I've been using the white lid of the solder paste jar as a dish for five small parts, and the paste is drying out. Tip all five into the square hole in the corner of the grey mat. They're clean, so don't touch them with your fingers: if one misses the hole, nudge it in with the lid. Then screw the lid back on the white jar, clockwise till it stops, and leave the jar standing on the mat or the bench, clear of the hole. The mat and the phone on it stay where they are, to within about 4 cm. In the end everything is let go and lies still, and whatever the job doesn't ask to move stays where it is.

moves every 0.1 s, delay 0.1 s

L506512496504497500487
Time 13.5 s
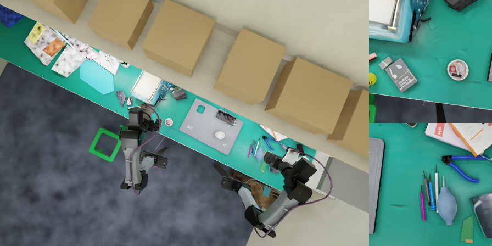C586 R626720222516589543594499466093 L455720275513589544596501470093

L512525491508494500487
L516533487512491499493
L515526491518488498500
L511518500521486498500
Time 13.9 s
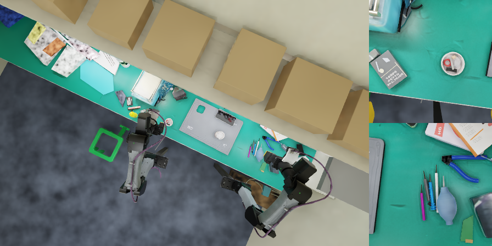C586 R626720222516589543594499466093 L460732269512589545596501471081

L510520504521484498500
L510522506521483497500
L509522505520483497500
L508521505521483496500
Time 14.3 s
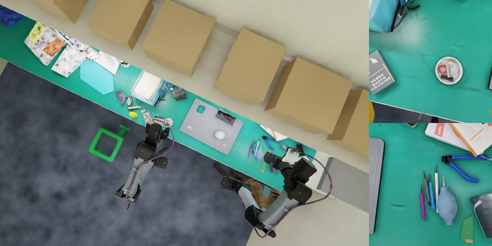C586 R626720222516589543594499466093 L465745265508582557598506479081

L508520506523482496500
L507519505522482496500
L506519505522481495500
L505519505523481494500
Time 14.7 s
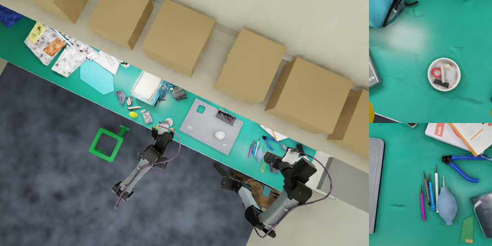C586 R626720222516589543594499466093 L470757262502574567599509487081

L505519505522481494500
L505520504523481493500
L506519505523481493500
L505521503521482494500
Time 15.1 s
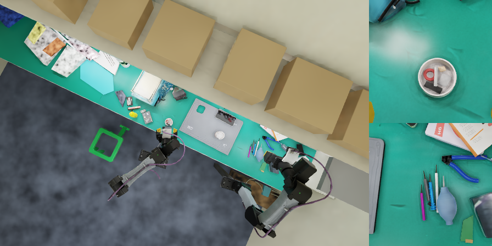C586 R626720222516589543594499466093 L473768260495563578600509499081

L501510505518485494500
L501504505517486492500
L501502504516488492500
L501505502514490495500
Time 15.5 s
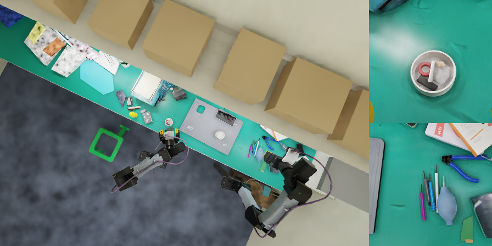C586 R626720222516589543594499466093 L475776259488554583599507510081

L498506501513491497500
L497504501512492497500
L498501502511493497500
L497501502510494498500
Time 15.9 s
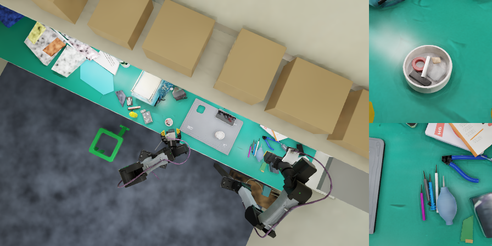C586 R626720222516589543594499466093 L477781259484549586599505515081

L496501501509494499500
L496502500509495500500
L495501500508495500500
L495498501507496501500
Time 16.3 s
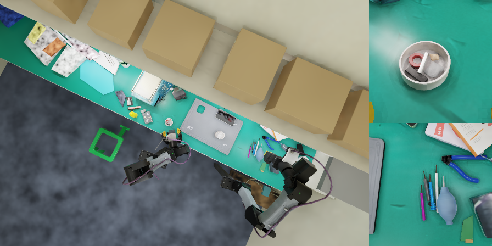C586 R626720222516589543594499466093 L478783259482546587598502519081

L494495501506497501500
L495494501506498502500
L495494501505498502500
L494494501505498502500
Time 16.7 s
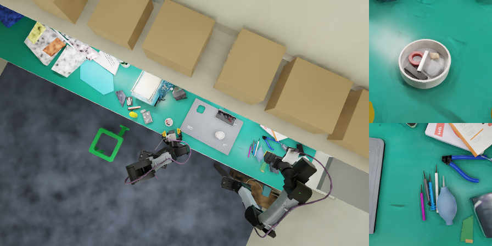C586 R626720222516589543594499466093 L478783259482545587598500520081

L494495501504498503500
L495497500503499503500
L496499500
L497500499
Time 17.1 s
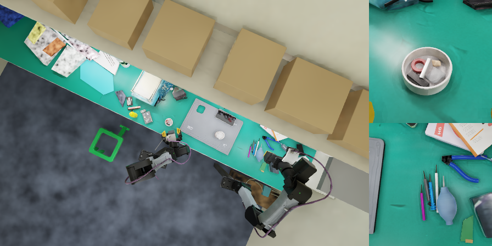C586 R626720222516589543594499466093 L477782259480541589598500522081

L498501499
L498501499
L498502499
L498502499
hold
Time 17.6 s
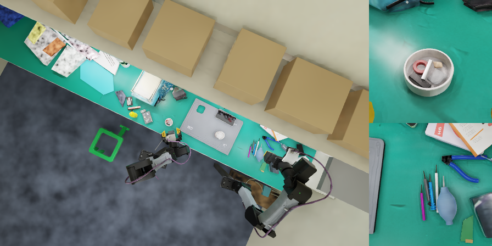C586 R626720222516589543594499466093 L477782259480540589597500522081

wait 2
L496506512
L492511524
L494514532
L505512535500503496500
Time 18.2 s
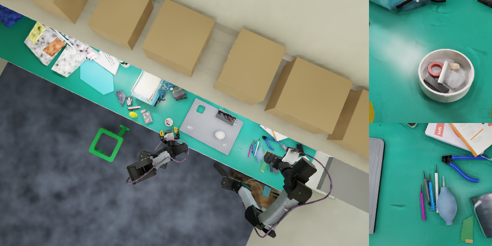C586 R626720222516589543594499466093 L471785262474540588596506526081

L516507533501506493500
L519503531502507491500
L519500527503507491500
L517499524504507492500
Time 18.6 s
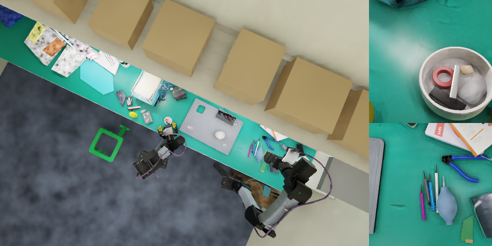C586 R626720222516589543594499466093 L469790269472542587596509527081

L515498517503506493495
L514497511502506494495
L513497507500506495494
L511497507501505495494
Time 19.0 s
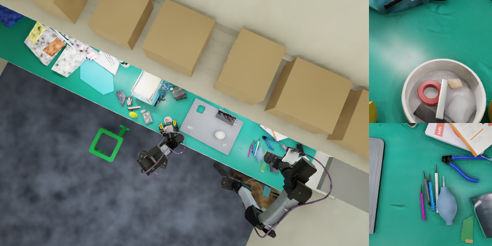C586 R626720222516589543594499466093 L470791273475540588597506525076

L510497506501504495494
L509497506501503495494
L508497505501502495494
L506497504501502496494
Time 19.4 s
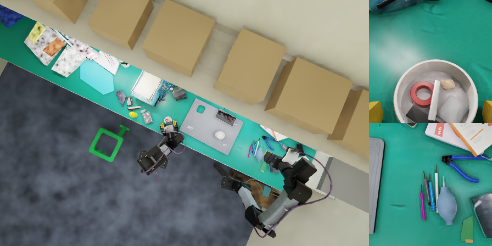C586 R626720222516589543594499466093 L471791274478541588597504522067

L504497503501501497494
L503497502501500498494
L501498501501500499494
L501498501501500499494
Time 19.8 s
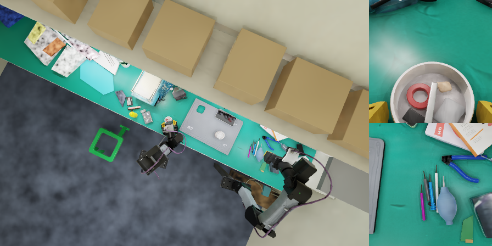C586 R626720222516589543594499466093 L472790274480541589598502521059

L501498501501500499494
L500499501501500500495
L500499500500499500495
L505492501500500500507
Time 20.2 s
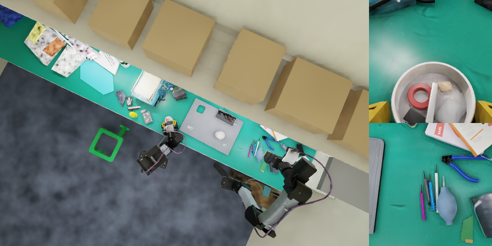C586 R626720222516589543594499466093 L473790274481541589598501521057

L509485501
L523479504496500498500
L534478505492500496500
L529486501491500497500
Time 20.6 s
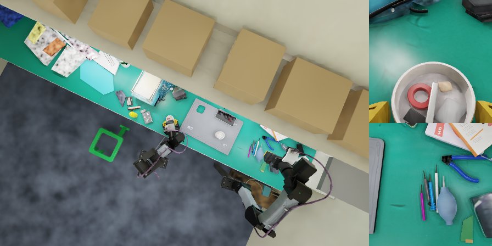C586 R626720222516589543594499466093 L477785277482541589598498520057

L527496496487501499500
L526502493485501499500
L536498496485501497500
L541499497485501496500
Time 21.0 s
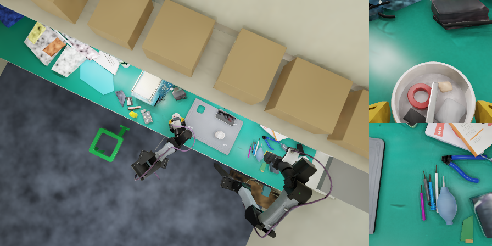C586 R626720222516589543594499466093 L489779279486549586598494519057

L539505496483502498500
L536508494482502498500
L522509493486501500500
L524508493487501499500
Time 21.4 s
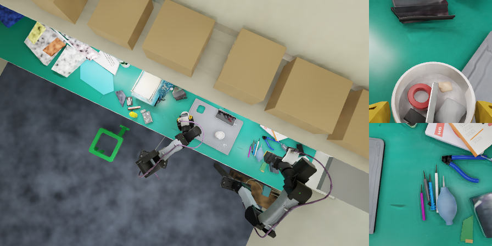C586 R626720222516589543594499466093 L504777282493559581598488517057

L529508493486501499500
L539504496485501498500
L528503494488501498500
L526505493488501499500
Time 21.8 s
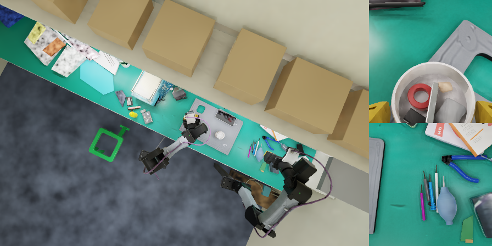C586 R626720222516589543594499466093 L515776283498566575597485516057

L527508492486501500500
L536507495486501499500
L528506493488501499500
L521506491489501500500
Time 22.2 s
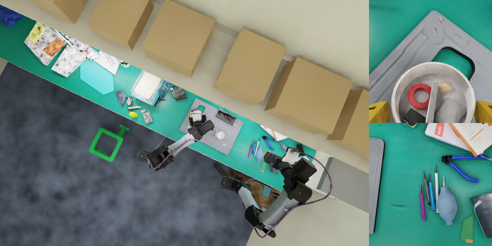C586 R626720222516589543594499466093 L526776285503573569597481516057

L516508491489500501500
L517508492490500501500
L515508492491500501500
L512508491492500501500
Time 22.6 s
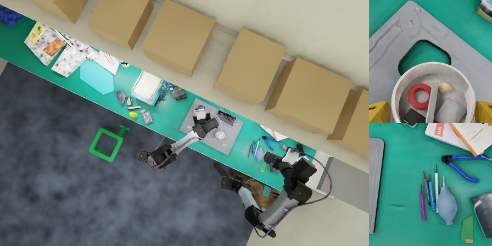C586 R626720222516589543594499466093 L532775286506577564596479516057

L510507491493500501500
L509507491493500502500
L509507492493500502500
L509507492493500502500
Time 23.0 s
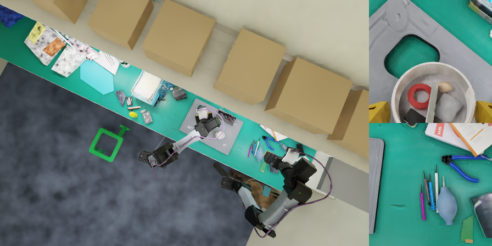C586 R626720222516589543594499466093 L536775286507579561596478517057

L508507492494500502500
L504507491495500502500
L502507491495500503500
L500507491496500503500
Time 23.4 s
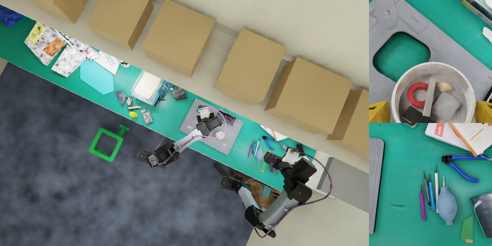C586 R626720222516589543594499466093 L538775286509580559596477516057

L500507491496500503500
L500507492496500503500
L500507492496499503500
L500506493497499502500
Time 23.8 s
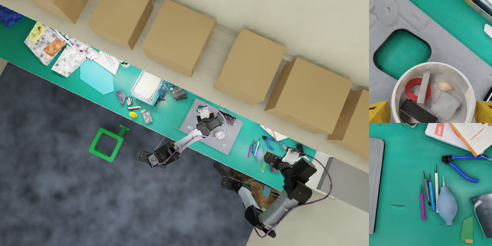C586 R626720222516589543594499466093 L538776285508581558596478517057

L500504495
L499502497
hold
hold
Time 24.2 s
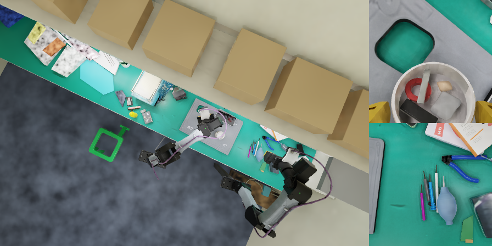C586 R626720222516589543594499466093 L538777284507583556596480518057

hold
hold
L501500502495499497500
L501501503490497494500
R493502503501495497493 L501503504484495491500
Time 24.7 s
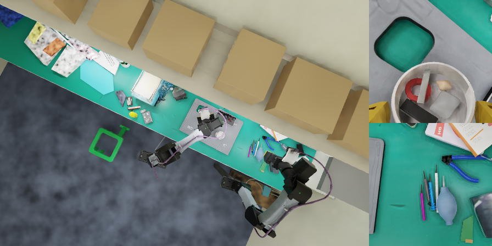C586 R626720222516589543594499466093 L539777283508584554596479518057

R486503507502490494493 L498506504480494489500
R479505511503485491500 L495508504478493488500
R477500514506481487500 L495510501477493488500
R478497515508480485500 L498509499476494487500
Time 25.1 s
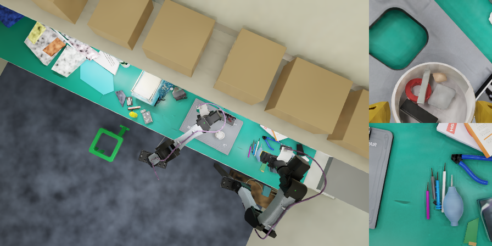C586 R620724224513589543597497476087 L540778286515590541592472528057

R479497516509480484500 L499508498476494485500
R480498518509480483500 L499506499476494484500
R480498519509480483500 L499504500476494484500
R480497520509480483500 L499503501476494483500
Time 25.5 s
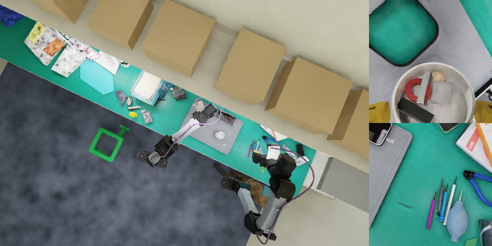C586 R610726227512586550599487499087 L538780287525594522585468541057

R480496520510480483500 L499504502477494482500
R480496520510480483500 L499505500477495482500
R480495520511480484500 L500504500478495482500
R479495520511479484500 L502503499480496482500
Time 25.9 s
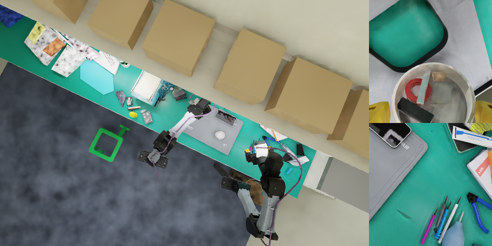C586 R602729231510582556594474520087 L537782289538592506576465555057

R479495520511479484500 L503500499482496483500
R478494520511479484500 L503500499483497483500
R477494521511479485500 L503500500484496483500
R477493521512479485500 L503499500484496482500
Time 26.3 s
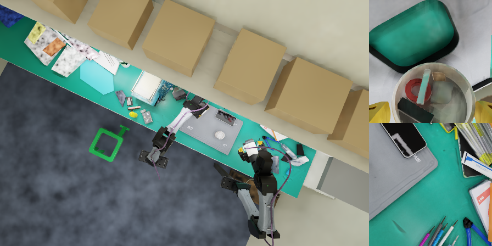C586 R593732235506579562583462540087 L536783290550586493568466565057

R476494521512479485500 L503499501485496482500
R476495521511479485500 L502500500485496481500
R475495521511479485500 L500502500485496481500
R475496522511479486500 L499500500484497481500
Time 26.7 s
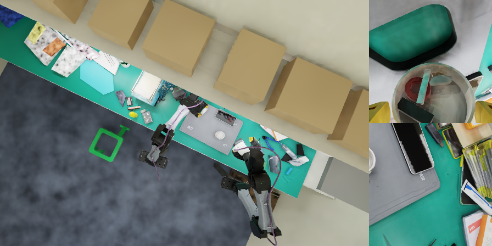C586 R584733239500574567567450555087 L536782291562577486559466573057

R474499523510479486500 L500497501485499481500
R474501524509479486500 L499491500485500480500
R472501523509479486500 L499485500485501480500
R472501523509478486500 L499479501484501478500
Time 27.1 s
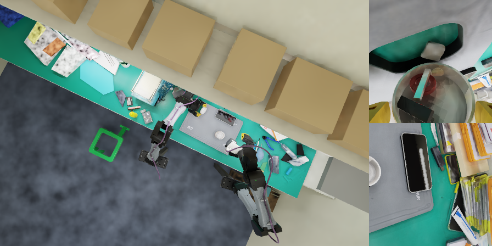C586 R576735243494571570546440565087 L535783292572566479552469580057

R471501522509478486500 L499475502484501477500
R470501522509478486500 L497472502482501475500
R468502521509477487500 L496471500480501475500
R468501521509477487500 L495470499478501475500
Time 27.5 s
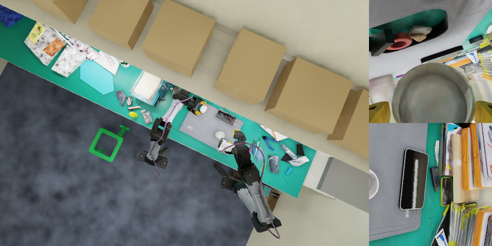C586 R568737248488569571523432570087 L534778295583549472546470584057

R468501521509476488500 L495469497477501475500
R466500521509475489500 L496474496482501480500
R464497521509475489500 L497480496487501485500
R462494521510474490500 L497486497492501489500
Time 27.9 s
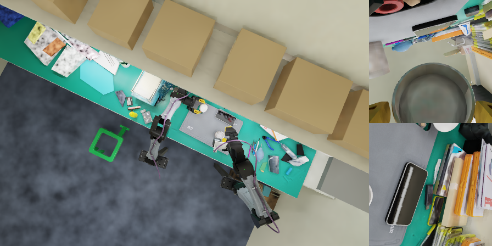C586 R561742252482570570498429570087 L534773295590529466541476588057

R461490522511474491500 L497491498495501492500
R461488522511474491500 L495482490498505495500
R461488522511474491500 L494471481501508497500
R469487517509480495500 L494473481501507498500
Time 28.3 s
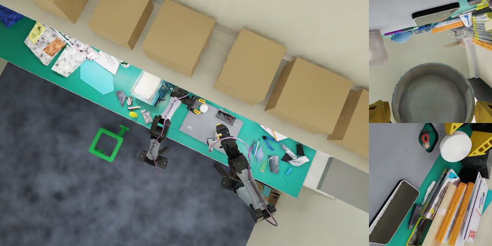C586 R552745256475570567473429565087 L534769294590525464542476588057

R472488514508482496500 L493473470501509500500
R474489513508483496500 L492472463502510502500
R472490514508483496500 L493465461505511502500
R476491512507486497500 L495469466505510502500
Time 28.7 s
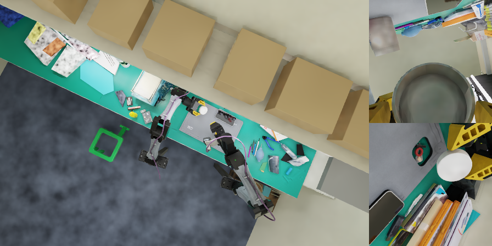C586 R547746259470570565458429557087 L532765289587527458548476584057

R478490511506487498500 L494465468506509501500
R479489511506488499500 L494463472507508500500
R480489511506489500500 L493463474507507500500
R481491509505490500500 L494464476507507500500
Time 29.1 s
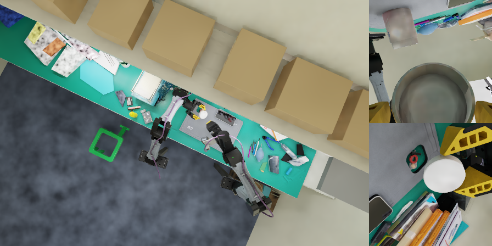C586 R543746262467570563449430551087 L532762282582530452555476580057

R482492508504491500500 L495467478507506500500
R483490508504492501500 L495470480506505500500
R484490507504492501500 L495472480505505500500
R485492506504493501500 L495473481504505499500
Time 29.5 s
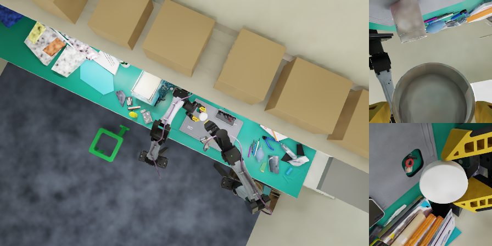C586 R541746263466570562445431547087 L531758278580534450559474576057

R485493506503493501500 L495474481504504499500
R485493506503493501500 L496474482504504499500
R487492506503494502500 L496474484504503499500
R488492504503495502500 L496476486503503499500
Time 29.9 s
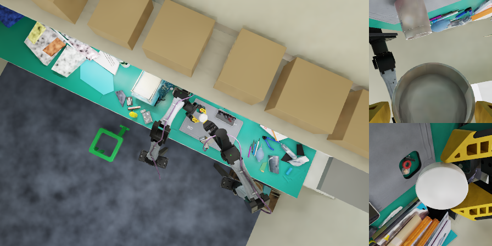C586 R540746264465570562442432545087 L531756276578535448561473574057

R489492504502496502500 L496479487503502499500
R489492504502496502500 L496480488503502499500
R490492504502496503500 L496480489503502499500
R492495502502497502500 L496480489503502498500
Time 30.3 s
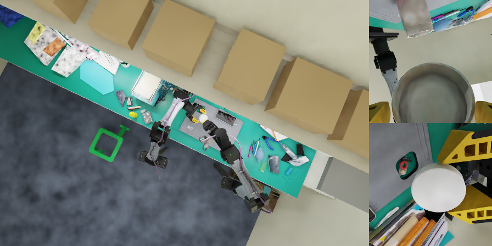C586 R539745264463570562442431543087 L531755275578536448562473574057

R494497501 L497483490
R496497502 L497489493
R498497502 L498498495
R500497503 L499504498
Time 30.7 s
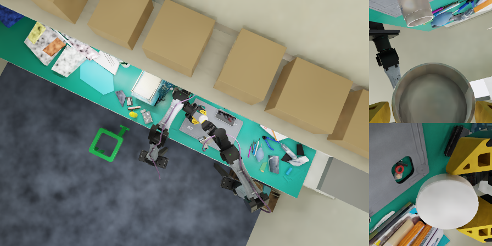C586 R537745264461569561442430541087 L530749273578536448562468572057

R500497502 L500504500
R500498502 L501502501
L501502501
L501502501
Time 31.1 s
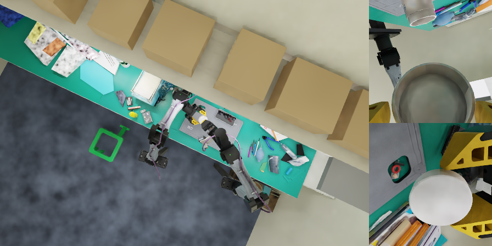C586 R537744264461568562442429541087 L530750273577536448563470572057

L501502501
L501502501
L501502501
L501502501
L501502501
L501502501
L501502501
L501502501
L500502501
L500502501
L500502501
R495505507
R491509512
R490510513
R490510511
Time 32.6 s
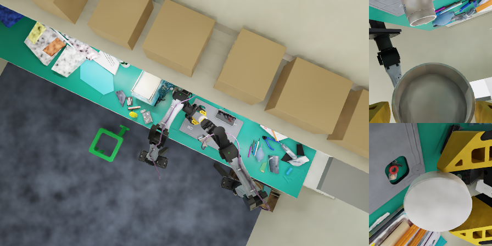C586 R535746267461568562442430541087 L530750273577536448563470572057

R492506510
R493503510
R494503509
R496503506
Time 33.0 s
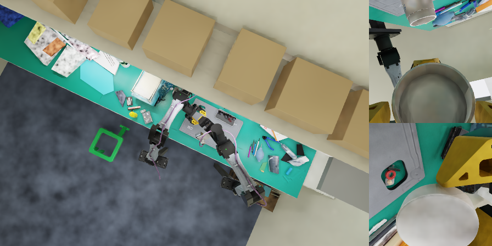C586 R533749270461569561441430541087 L530750273577536448563470572057

R496503505
R495503505
R495504506
R495504506
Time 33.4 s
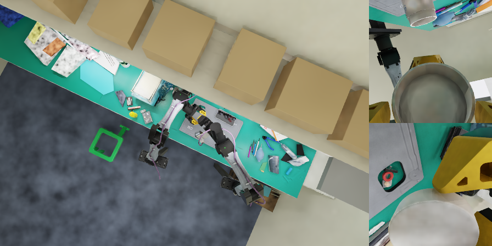C586 R532750272460568561441430540087 L530750273577536447563470572057

R497502504
R499500502
R499499501501502500495
R499499501501502500495
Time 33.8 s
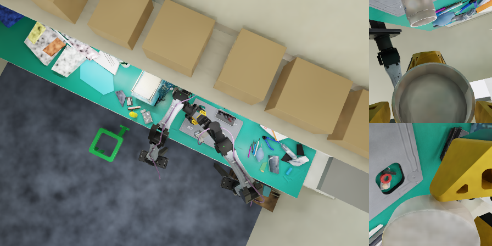C586 R531751273460568561441430540085 L530750273577536447563470572057

R500500501501502500493
R500500500500502500493
R501501501500502500493
R502501500500501500493
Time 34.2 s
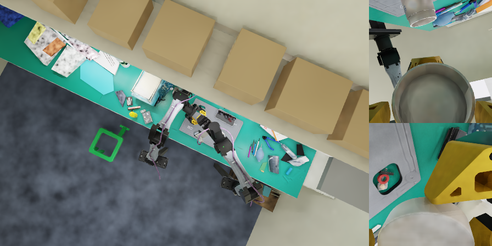C586 R530751273460568562442429540076 L530750273577536448563470572057

R501501500500501500493
R501501499500500500493
R501501499499500500493
R500502499499500500493
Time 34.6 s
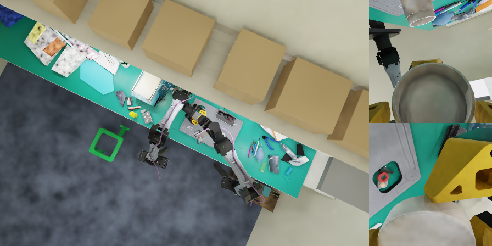C586 R531751273461568563442429540066 L530750273578535448562469572057

R500501499499500500493
R499501499500499500493
R499500499500499501493
R499500499500499501495
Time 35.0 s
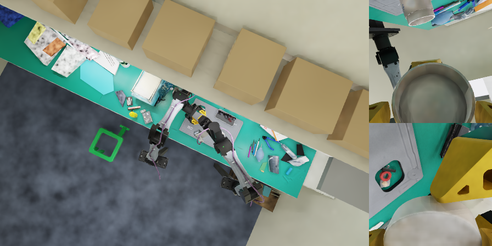C586 R531751273462568563442430541059 L530750273578535448562469572057

R499500499500499501495
R499500499500499501506
hold
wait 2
L500501499500500501531
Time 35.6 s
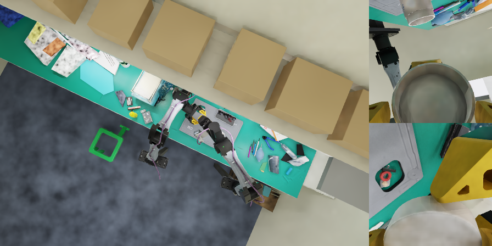C586 R531751273462568563442430541059 L530750273578535448562469572057

L500500499500500501531
L500500500500500501518
R501502498
R502502498
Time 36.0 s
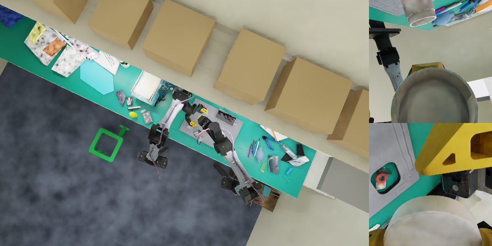C586 R530751273460567563443428540059 L530751273577535448562470572088

R502502498
R508497491498501498500
R513493484496501497500
R522493477490502494500
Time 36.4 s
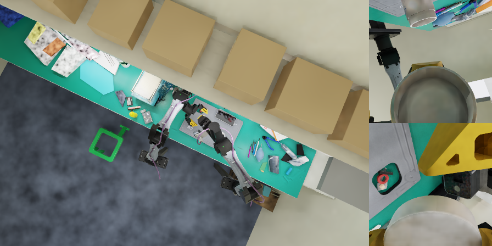C586 R530752273460568562442429540059 L530751273577536448563470572088

R529492471485504492500
R536496469480505489500 L507503505498499500500
R540499470478506488500 L514508510497497499500
R542504469476507487500 L523515516494495499500
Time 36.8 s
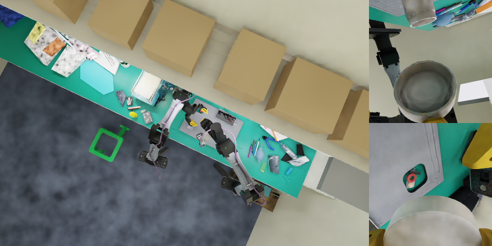C586 R537752267467578553439439550059 L531751273577536448562471573088

R543513467474507486500 L529519519492493498500
R543520466472507485500 L533519523491492496500
R543528467470507484500 L536517526491491495500
R541532469470507484500 L535515526491491494500
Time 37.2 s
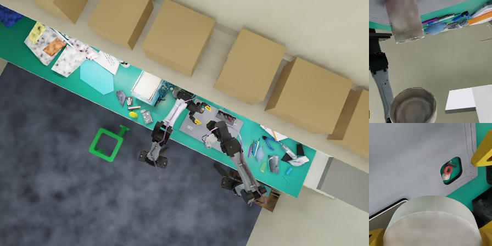C586 R547752260477589539437456564059 L538759278579534450559478578088

R538529470472506485500 L531512524491492494500
R534522473476506486500 L526510519492493494500
R527513478483504489500 L517506513493496495500
R524510480485503489500 L514505510494497495500
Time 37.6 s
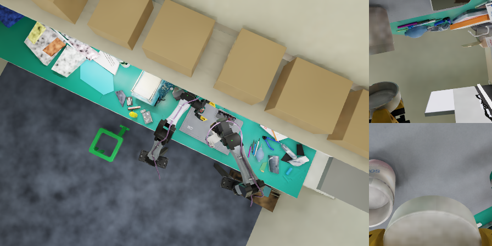C586 R554760256486597520437476574059 L547764284584530454552483584088

R523509482486503490500 L513504509495498495500
R523510484486503490500 L513503508496498495500
R522510484487503490500 L512504506496499495500
R521509484487503490500 L510505504496499495500
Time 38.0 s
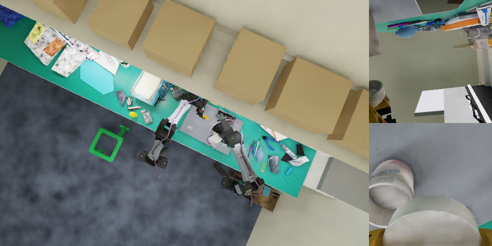C586 R557762253490599513438483577059 L550766287585528456549486586088

R520507485488502491500 L509506503496499496500
R520507485488502491500 L508505503496500496500
R521507485488503491500 L508504504497500496500
R518505486489502491500 L506503502497501496500
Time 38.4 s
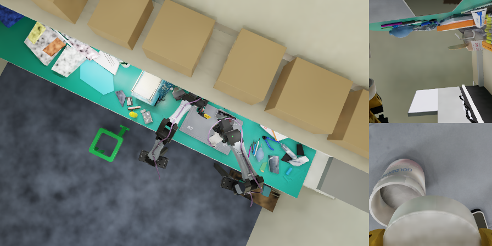C586 R559763252492599508439489578059 L552768289587527458546489588088

R516504487491501492500 L504499501499501495500
R514502488492501493500 L503496500500501495500
R514502488492501493500 L502496499500502495500
R514502488492501493500 L501497498500502496500
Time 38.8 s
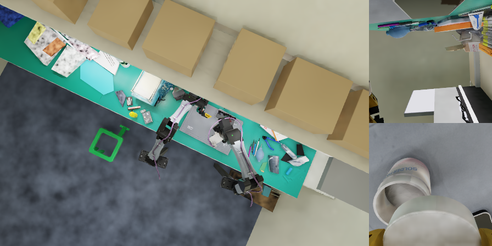C586 R560764252493600506439491579059 L553769290587526458545490589088

R514502488492501493500 L501497497500502496500
R513502488493501494500 L501498498500502496500
R510501488494501495500 L501499498500501497500
R506500490495500497500
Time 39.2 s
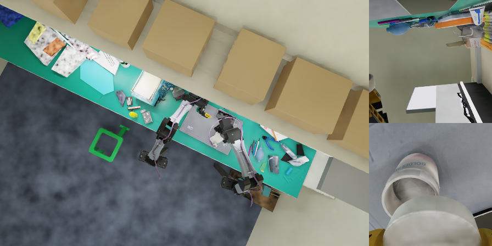C586 R562764251497600503439496579059 L554768289587523457546488588088

R503500493497500498500
R501500496
hold
hold
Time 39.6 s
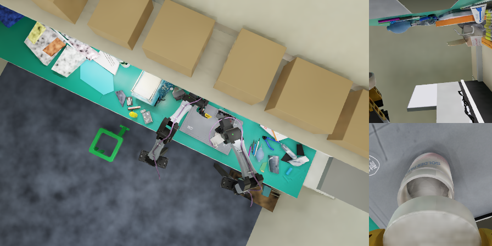C586 R564764249500600500439500580059 L554768289587522457546488588088

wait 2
R500507499
R501515497
R501524497
R500526501
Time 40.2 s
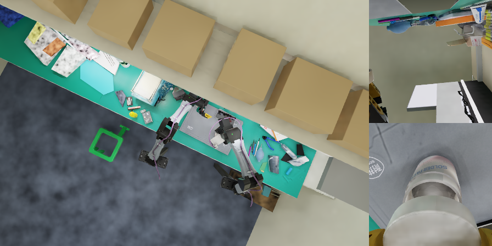C586 R564767247501600496439504580059 L554768289587522457546488588088

R498517507505500502500
R497516508505500502500
R499518502
R499518503503500502500
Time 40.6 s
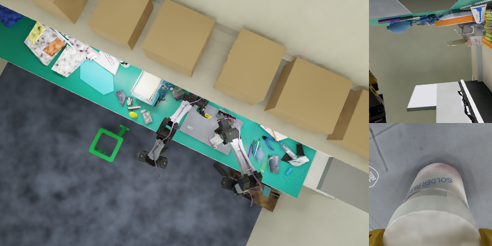C586 R564773247501600497439503580059 L554768289587522457546489588088

R499517501
R499519501
R500521502
R500523502
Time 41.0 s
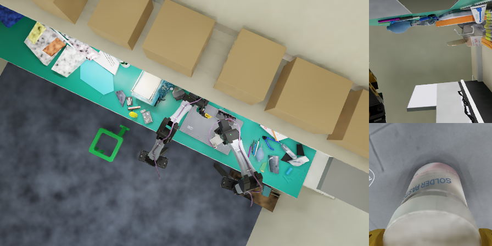C586 R564773247500600500439501580059 L554768289587522457546489588088

R500525502
R500527501
R500525500
R500524500
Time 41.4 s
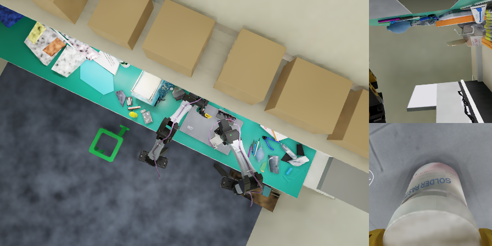C586 R564773247500600501439500580059 L554768289587522457546489588088

R500522500
R500521500
R500520500498511500500
R500519501498523500500
R500518501499541500500
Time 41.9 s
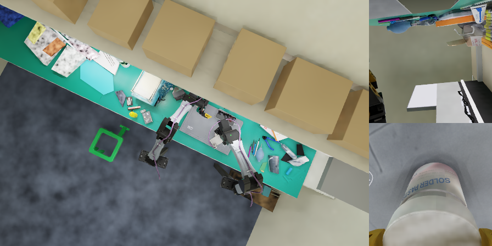C586 R564773247500600501443499582059 L554768289587522457546489588088

R500517501499556500500
R499517500498565501500
R499518501498570501500
R499518501498572501500
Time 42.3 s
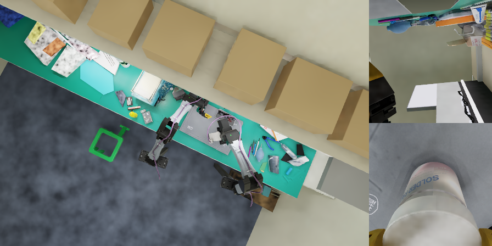C586 R564773247501600501488499599059 L554768289587522457546489588088

R499518501498574501500
R499518501498574501500
R499517501498575501500
R499517501498575501500
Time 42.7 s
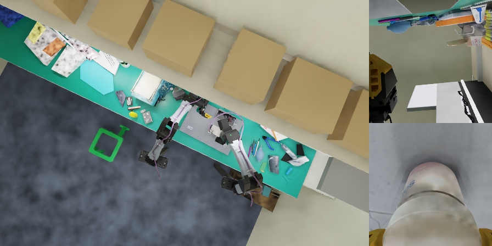C586 R563774247502600501554498584059 L554768289587522457546489588088

R499514501499574501500
R499512501500574501500
R499513501500574501500
R499513501500574501500
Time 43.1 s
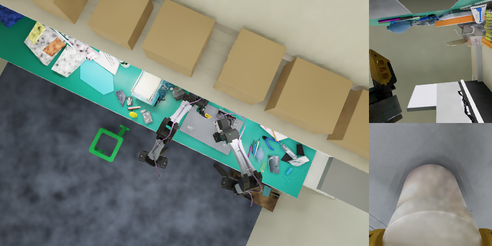C586 R562775248502600499596498528058 L554768289587522457546489588088

R499514501500574501500
R499515501500574502500
R499514501500574502500
R499513501500571501500
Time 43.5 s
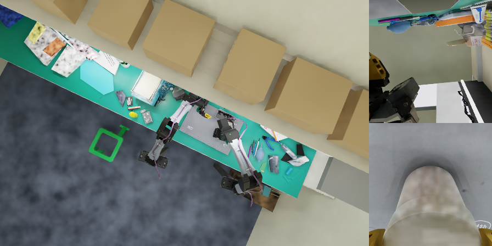C586 R562775249502600499592498460058 L554768289587522457546489588088

R499514501500567501500
R501514502500547500500
R502515501500529499500
R503515499499515499500
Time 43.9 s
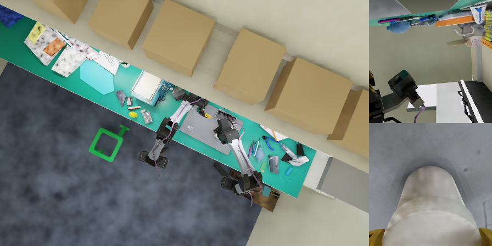C586 R562775250499600499556500417058 L554768289587522457546489588088

R503515499499509499500
R500500500500500500500
R500500500500500500500
hold
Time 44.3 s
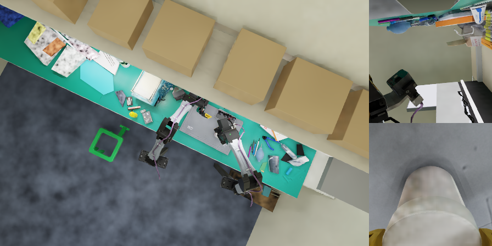C586 R562775250500600499550500413058 L554768289587522457546489588088

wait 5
R505495503501499501500
R509489507
R517485514505495504500
R522481521509492506500
R523479529513488510500
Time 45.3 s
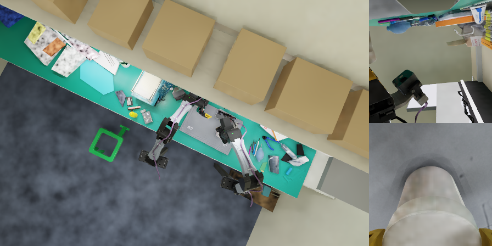C586 R566774252499600499550500413058 L554768289587522457546489588088

R519474537517485513500
R508474534518486512500
R500470543521485513500
R496469549523484515500
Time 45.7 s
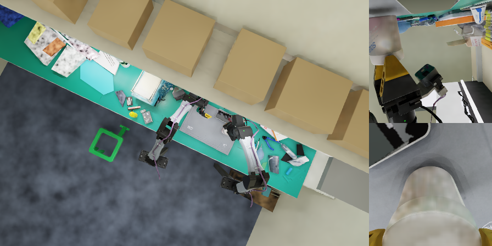C586 R576773257492600503556507417058 L554768289587522457546489588088

R493470544521486513500
R489474548521486513500
R483479549520485514500
R481482544518487512500
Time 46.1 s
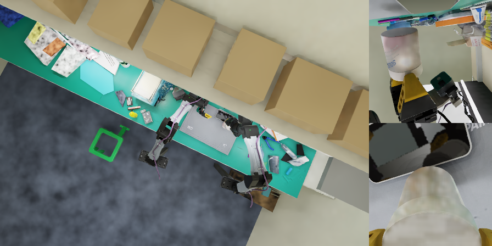C586 R576766266482597514563522425058 L554768289587522457546489588088

R474479544520487514500
R468475545522486515500
R471476541521488513500
R467476540522487513500
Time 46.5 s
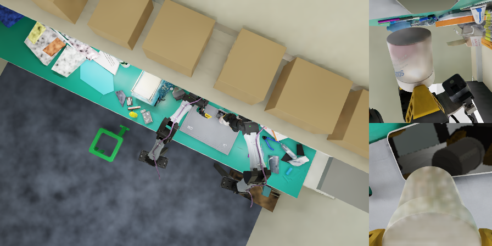C586 R571765274471594520567534434058 L554768289587522457546489588088

R466476536521488513500
R466475534520488512500
R465475533519490511500
R468474531518491509500
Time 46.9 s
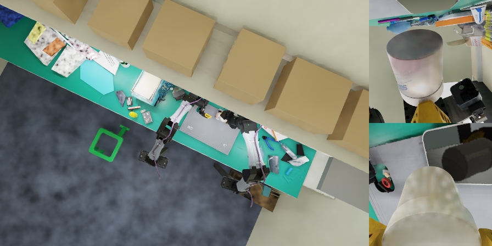C586 R566764279463590524568544441058 L554768289587522457546488588088

R470475529517493508500
R473475527515493508500
R476476525514494507500
R478477524513495507500
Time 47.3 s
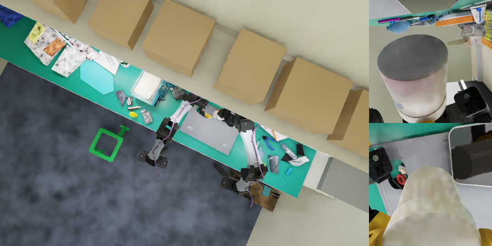C586 R561763282460588527569548446058 L554768289587522457546488588088

R478478521512496507500
R477479520511496506500
R478479520511497506500
R481479518511497506500 L500500500500500500495
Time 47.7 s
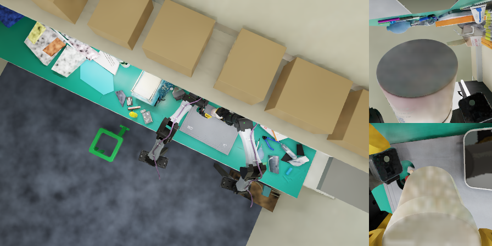C586 R558762284459587528570550448058 L554768289587522457546488588088

R485480516510498506500 L500500500500500500495
R487481516510498506500 L500500500500500500491
R487481516510498506500 L500500500500500500491
R487481516510498506500 L500501500500500500491
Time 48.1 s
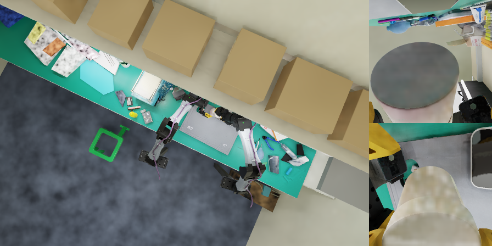C586 R557762284458587528570550449058 L554768289587522457546488588078

R487480516510498506500 L500500500500500500491
R488482515510498505500 L500500500500500500491
R489485513509498505500 L500501500500500500491
R492489510506498503500 L500501500500500500491
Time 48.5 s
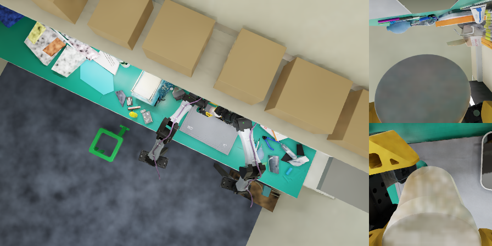C586 R555759286456584531569554451058 L554768289587522457546488588065

R496492507504499502500 L500501500500500500491
R499495504 L500500500500500500491
L500500500500500500491
R501501501 L500500500500500500491
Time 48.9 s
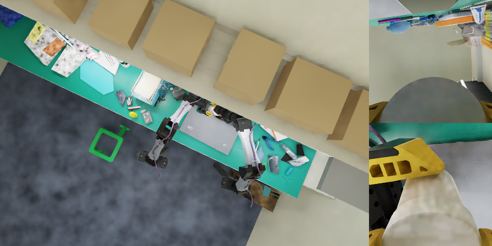C586 R553757288453582533568557454058 L554768289587522457546488588055

L500500500500500500495
R501501501 L500500500500500500495
R501501501498505502500 L500500500500500500495
R501501501495509504500 L500500500500500500506
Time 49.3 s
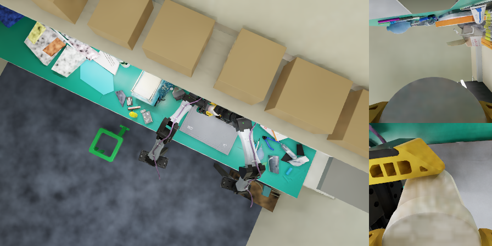C586 R553757288453582534567557454058 L554768289587522457546488588055

R501501501493513506500
R501501501491516507500
R501501501490517508500
R501501501490518508500
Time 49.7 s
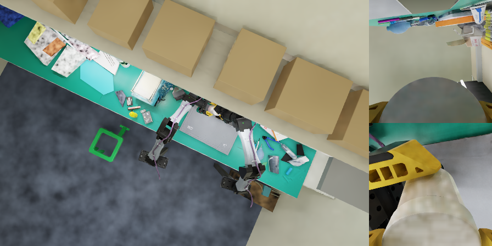C586 R553757288453582533560557445058 L554768289587522457546489588055

R501501501489519508500
R502501501489520509500
R501501501488521509500
R502501501487523510500
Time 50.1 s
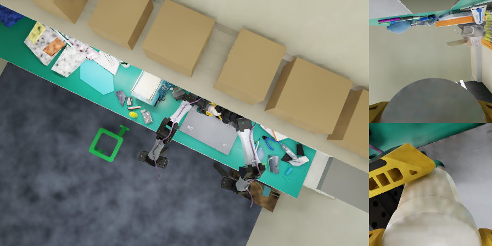C586 R553757288453582533550556434059 L554768289587522457546490588055

R502501501487524510500
R503502501486524510500
R500500500500500500500 L500500500500500500500
R500500500500500500500
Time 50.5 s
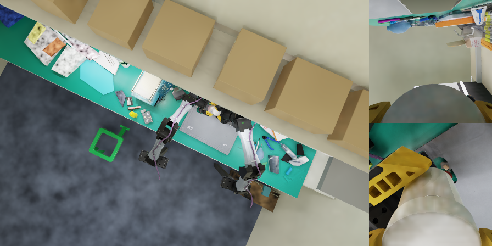C586 R553756289452581534535553423059 L553769289587523457546490588055

hold
hold
L500500500500500500534
L500500500500500500534
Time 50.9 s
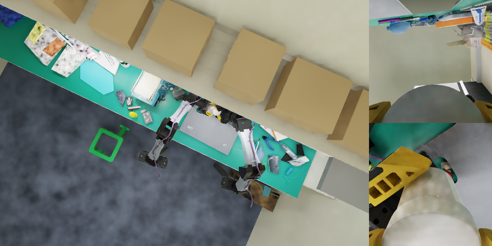C586 R553756289451581534534553423059 L554769289587523457546490588062

L500500500500500500519
R501502498
R501502497
R501502497
R511504492
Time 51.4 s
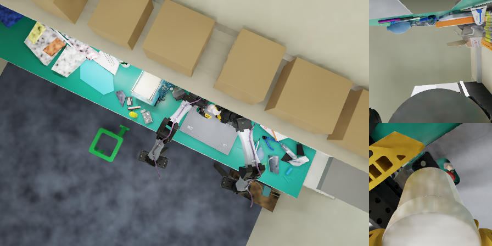C586 R553756289451580535535554423059 L554769289587523457546490588088

R522507487498500498500
R531511479493500494500
R540506476491501489500
R541499469490501485500
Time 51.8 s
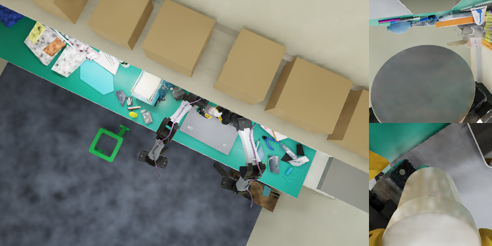C586 R557762287453583530537549421059 L554769289587523457546490588088

R540501460488501482500
R532497462490501484500
R528496455489501483500
R525497447488501481500
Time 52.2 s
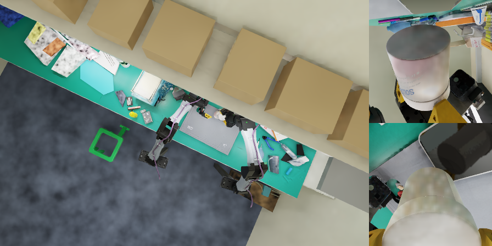C586 R565766281463590522543538418058 L554769289587523457546490588088

R522497450489501483500
R514498446488500481500
R505499444487499480500
R502498450488499482500
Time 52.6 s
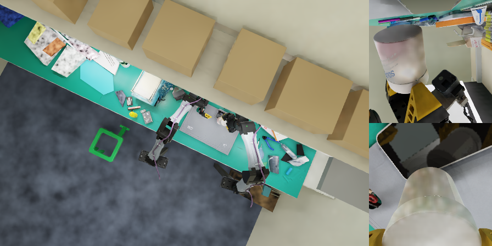C586 R568767271474595515548526416058 L554769289587523457546490588088

R500498449487500481500
R502497451488502480500
R506497456489503481500
R507498459490503483500
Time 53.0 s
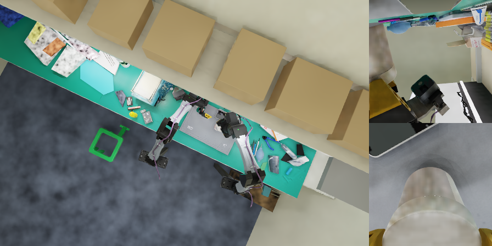C586 R562769261485599506555514418058 L554769289587523457546490588088

R509500464492504485500
R511501466492504486500
R514501472494504488500
R516500477495504490500
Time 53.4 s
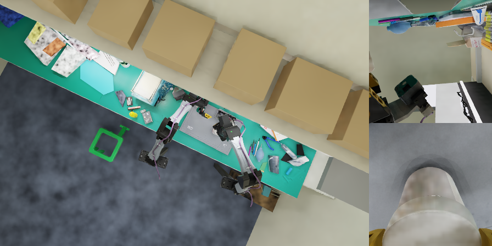C586 R558772256492600502557506418058 L554769289587523457546490588088

R518498480496504491500
R518498484498504491500
R517498486499504492500
R516497487499504492500
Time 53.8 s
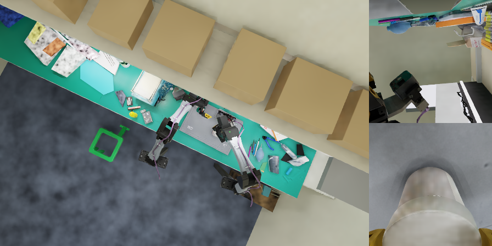C586 R559775253494600499557502418059 L554769289587523457546490588088

R515498488499503492500
R515500488498503492500
R515501488498503492500
R516503487498503492500
R516503487498503492500
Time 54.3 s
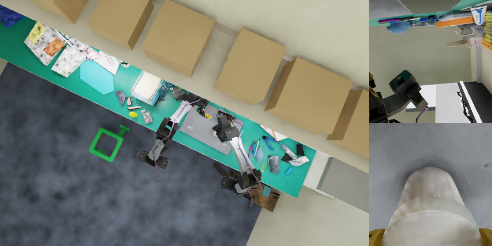C586 R559775253494600500556503417059 L554768289587523457546490588088

R516503487497503492500
R516503487497503492500
R516503487497503492500
R516503487497503492500
R516503487496503492500
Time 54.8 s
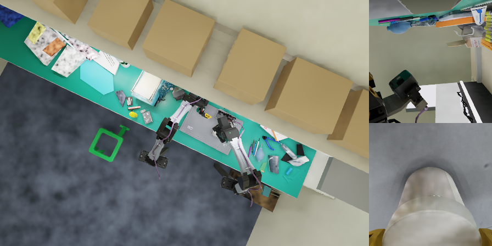C586 R559775253494600501556504417058 L554768289587523457546490588088

R515503489497503492500
R514503489496503492500
R513503489496502493500
R513503489495502493500
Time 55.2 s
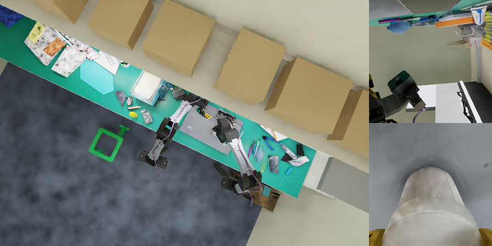C586 R559775253495600502555505417058 L554768289587523457546490588088

R513502490495501494500
R510502492496500495527
R507502495498499497527
R503494496498499499515
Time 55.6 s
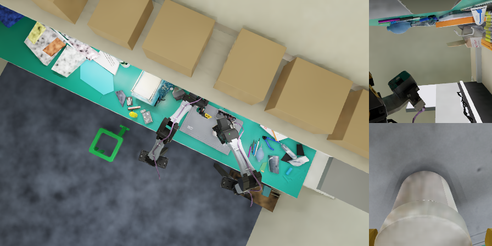C586 R561775252500600502555502416077 L554768289587523457546490588088

R498485499
R497474496498499502500
R497464494498499502500
R499455485499499503500
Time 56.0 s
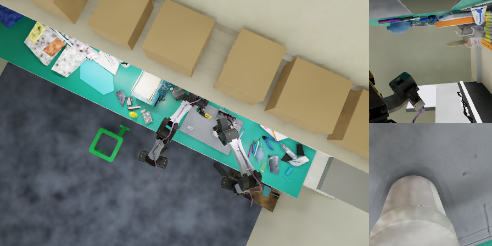C586 R563774251503600499555498416085 L554768289587523457546490588088

R501451476499499503500
R500459478500499504500
R496470488501499505500
R492483497501499505500
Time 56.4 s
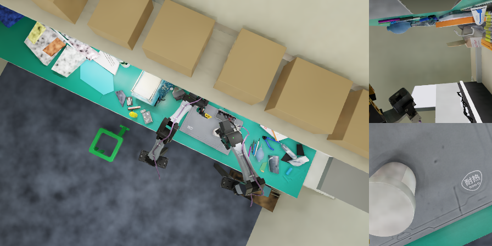C586 R565764245506600497554495416085 L554768289587523457546490588088

R491490502501499506500
R490490504502499506500
R489490505502499506500
R489491505502499506500
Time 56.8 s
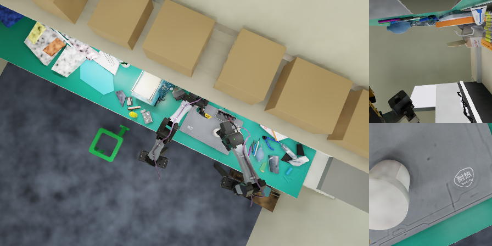C586 R566762244506600497554494416085 L554768289587523457546490588088

R490494503501499506500
R492498500500499504500
R494500499499499503500
R497500500
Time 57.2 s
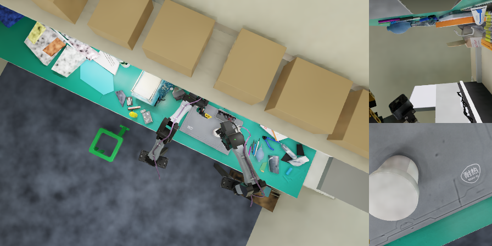C586 R564760245503600498555497416085 L554768289587523457546490588088

hold
hold
hold
hold
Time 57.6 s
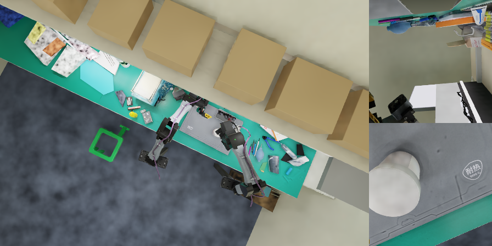C586 R564760245501600498555498416085 L554768289587523457546490588088

hold
hold
hold
hold
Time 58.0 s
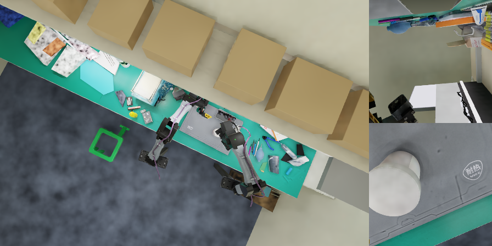C586 R564760245501600498555498417085 L554768289587523457546490588088

hold
hold
hold
hold
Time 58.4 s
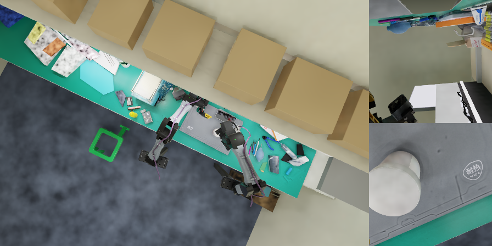C586 R564760245501600498555498417085 L554768289587523457546490588088

hold
hold
hold
hold
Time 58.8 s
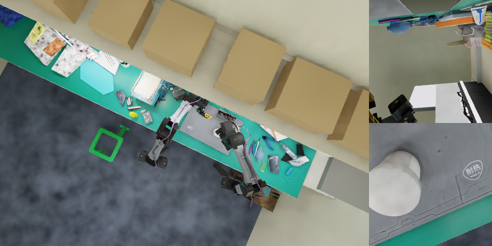C586 R564760245501600498555498417085 L554768289587523457546490588088

done
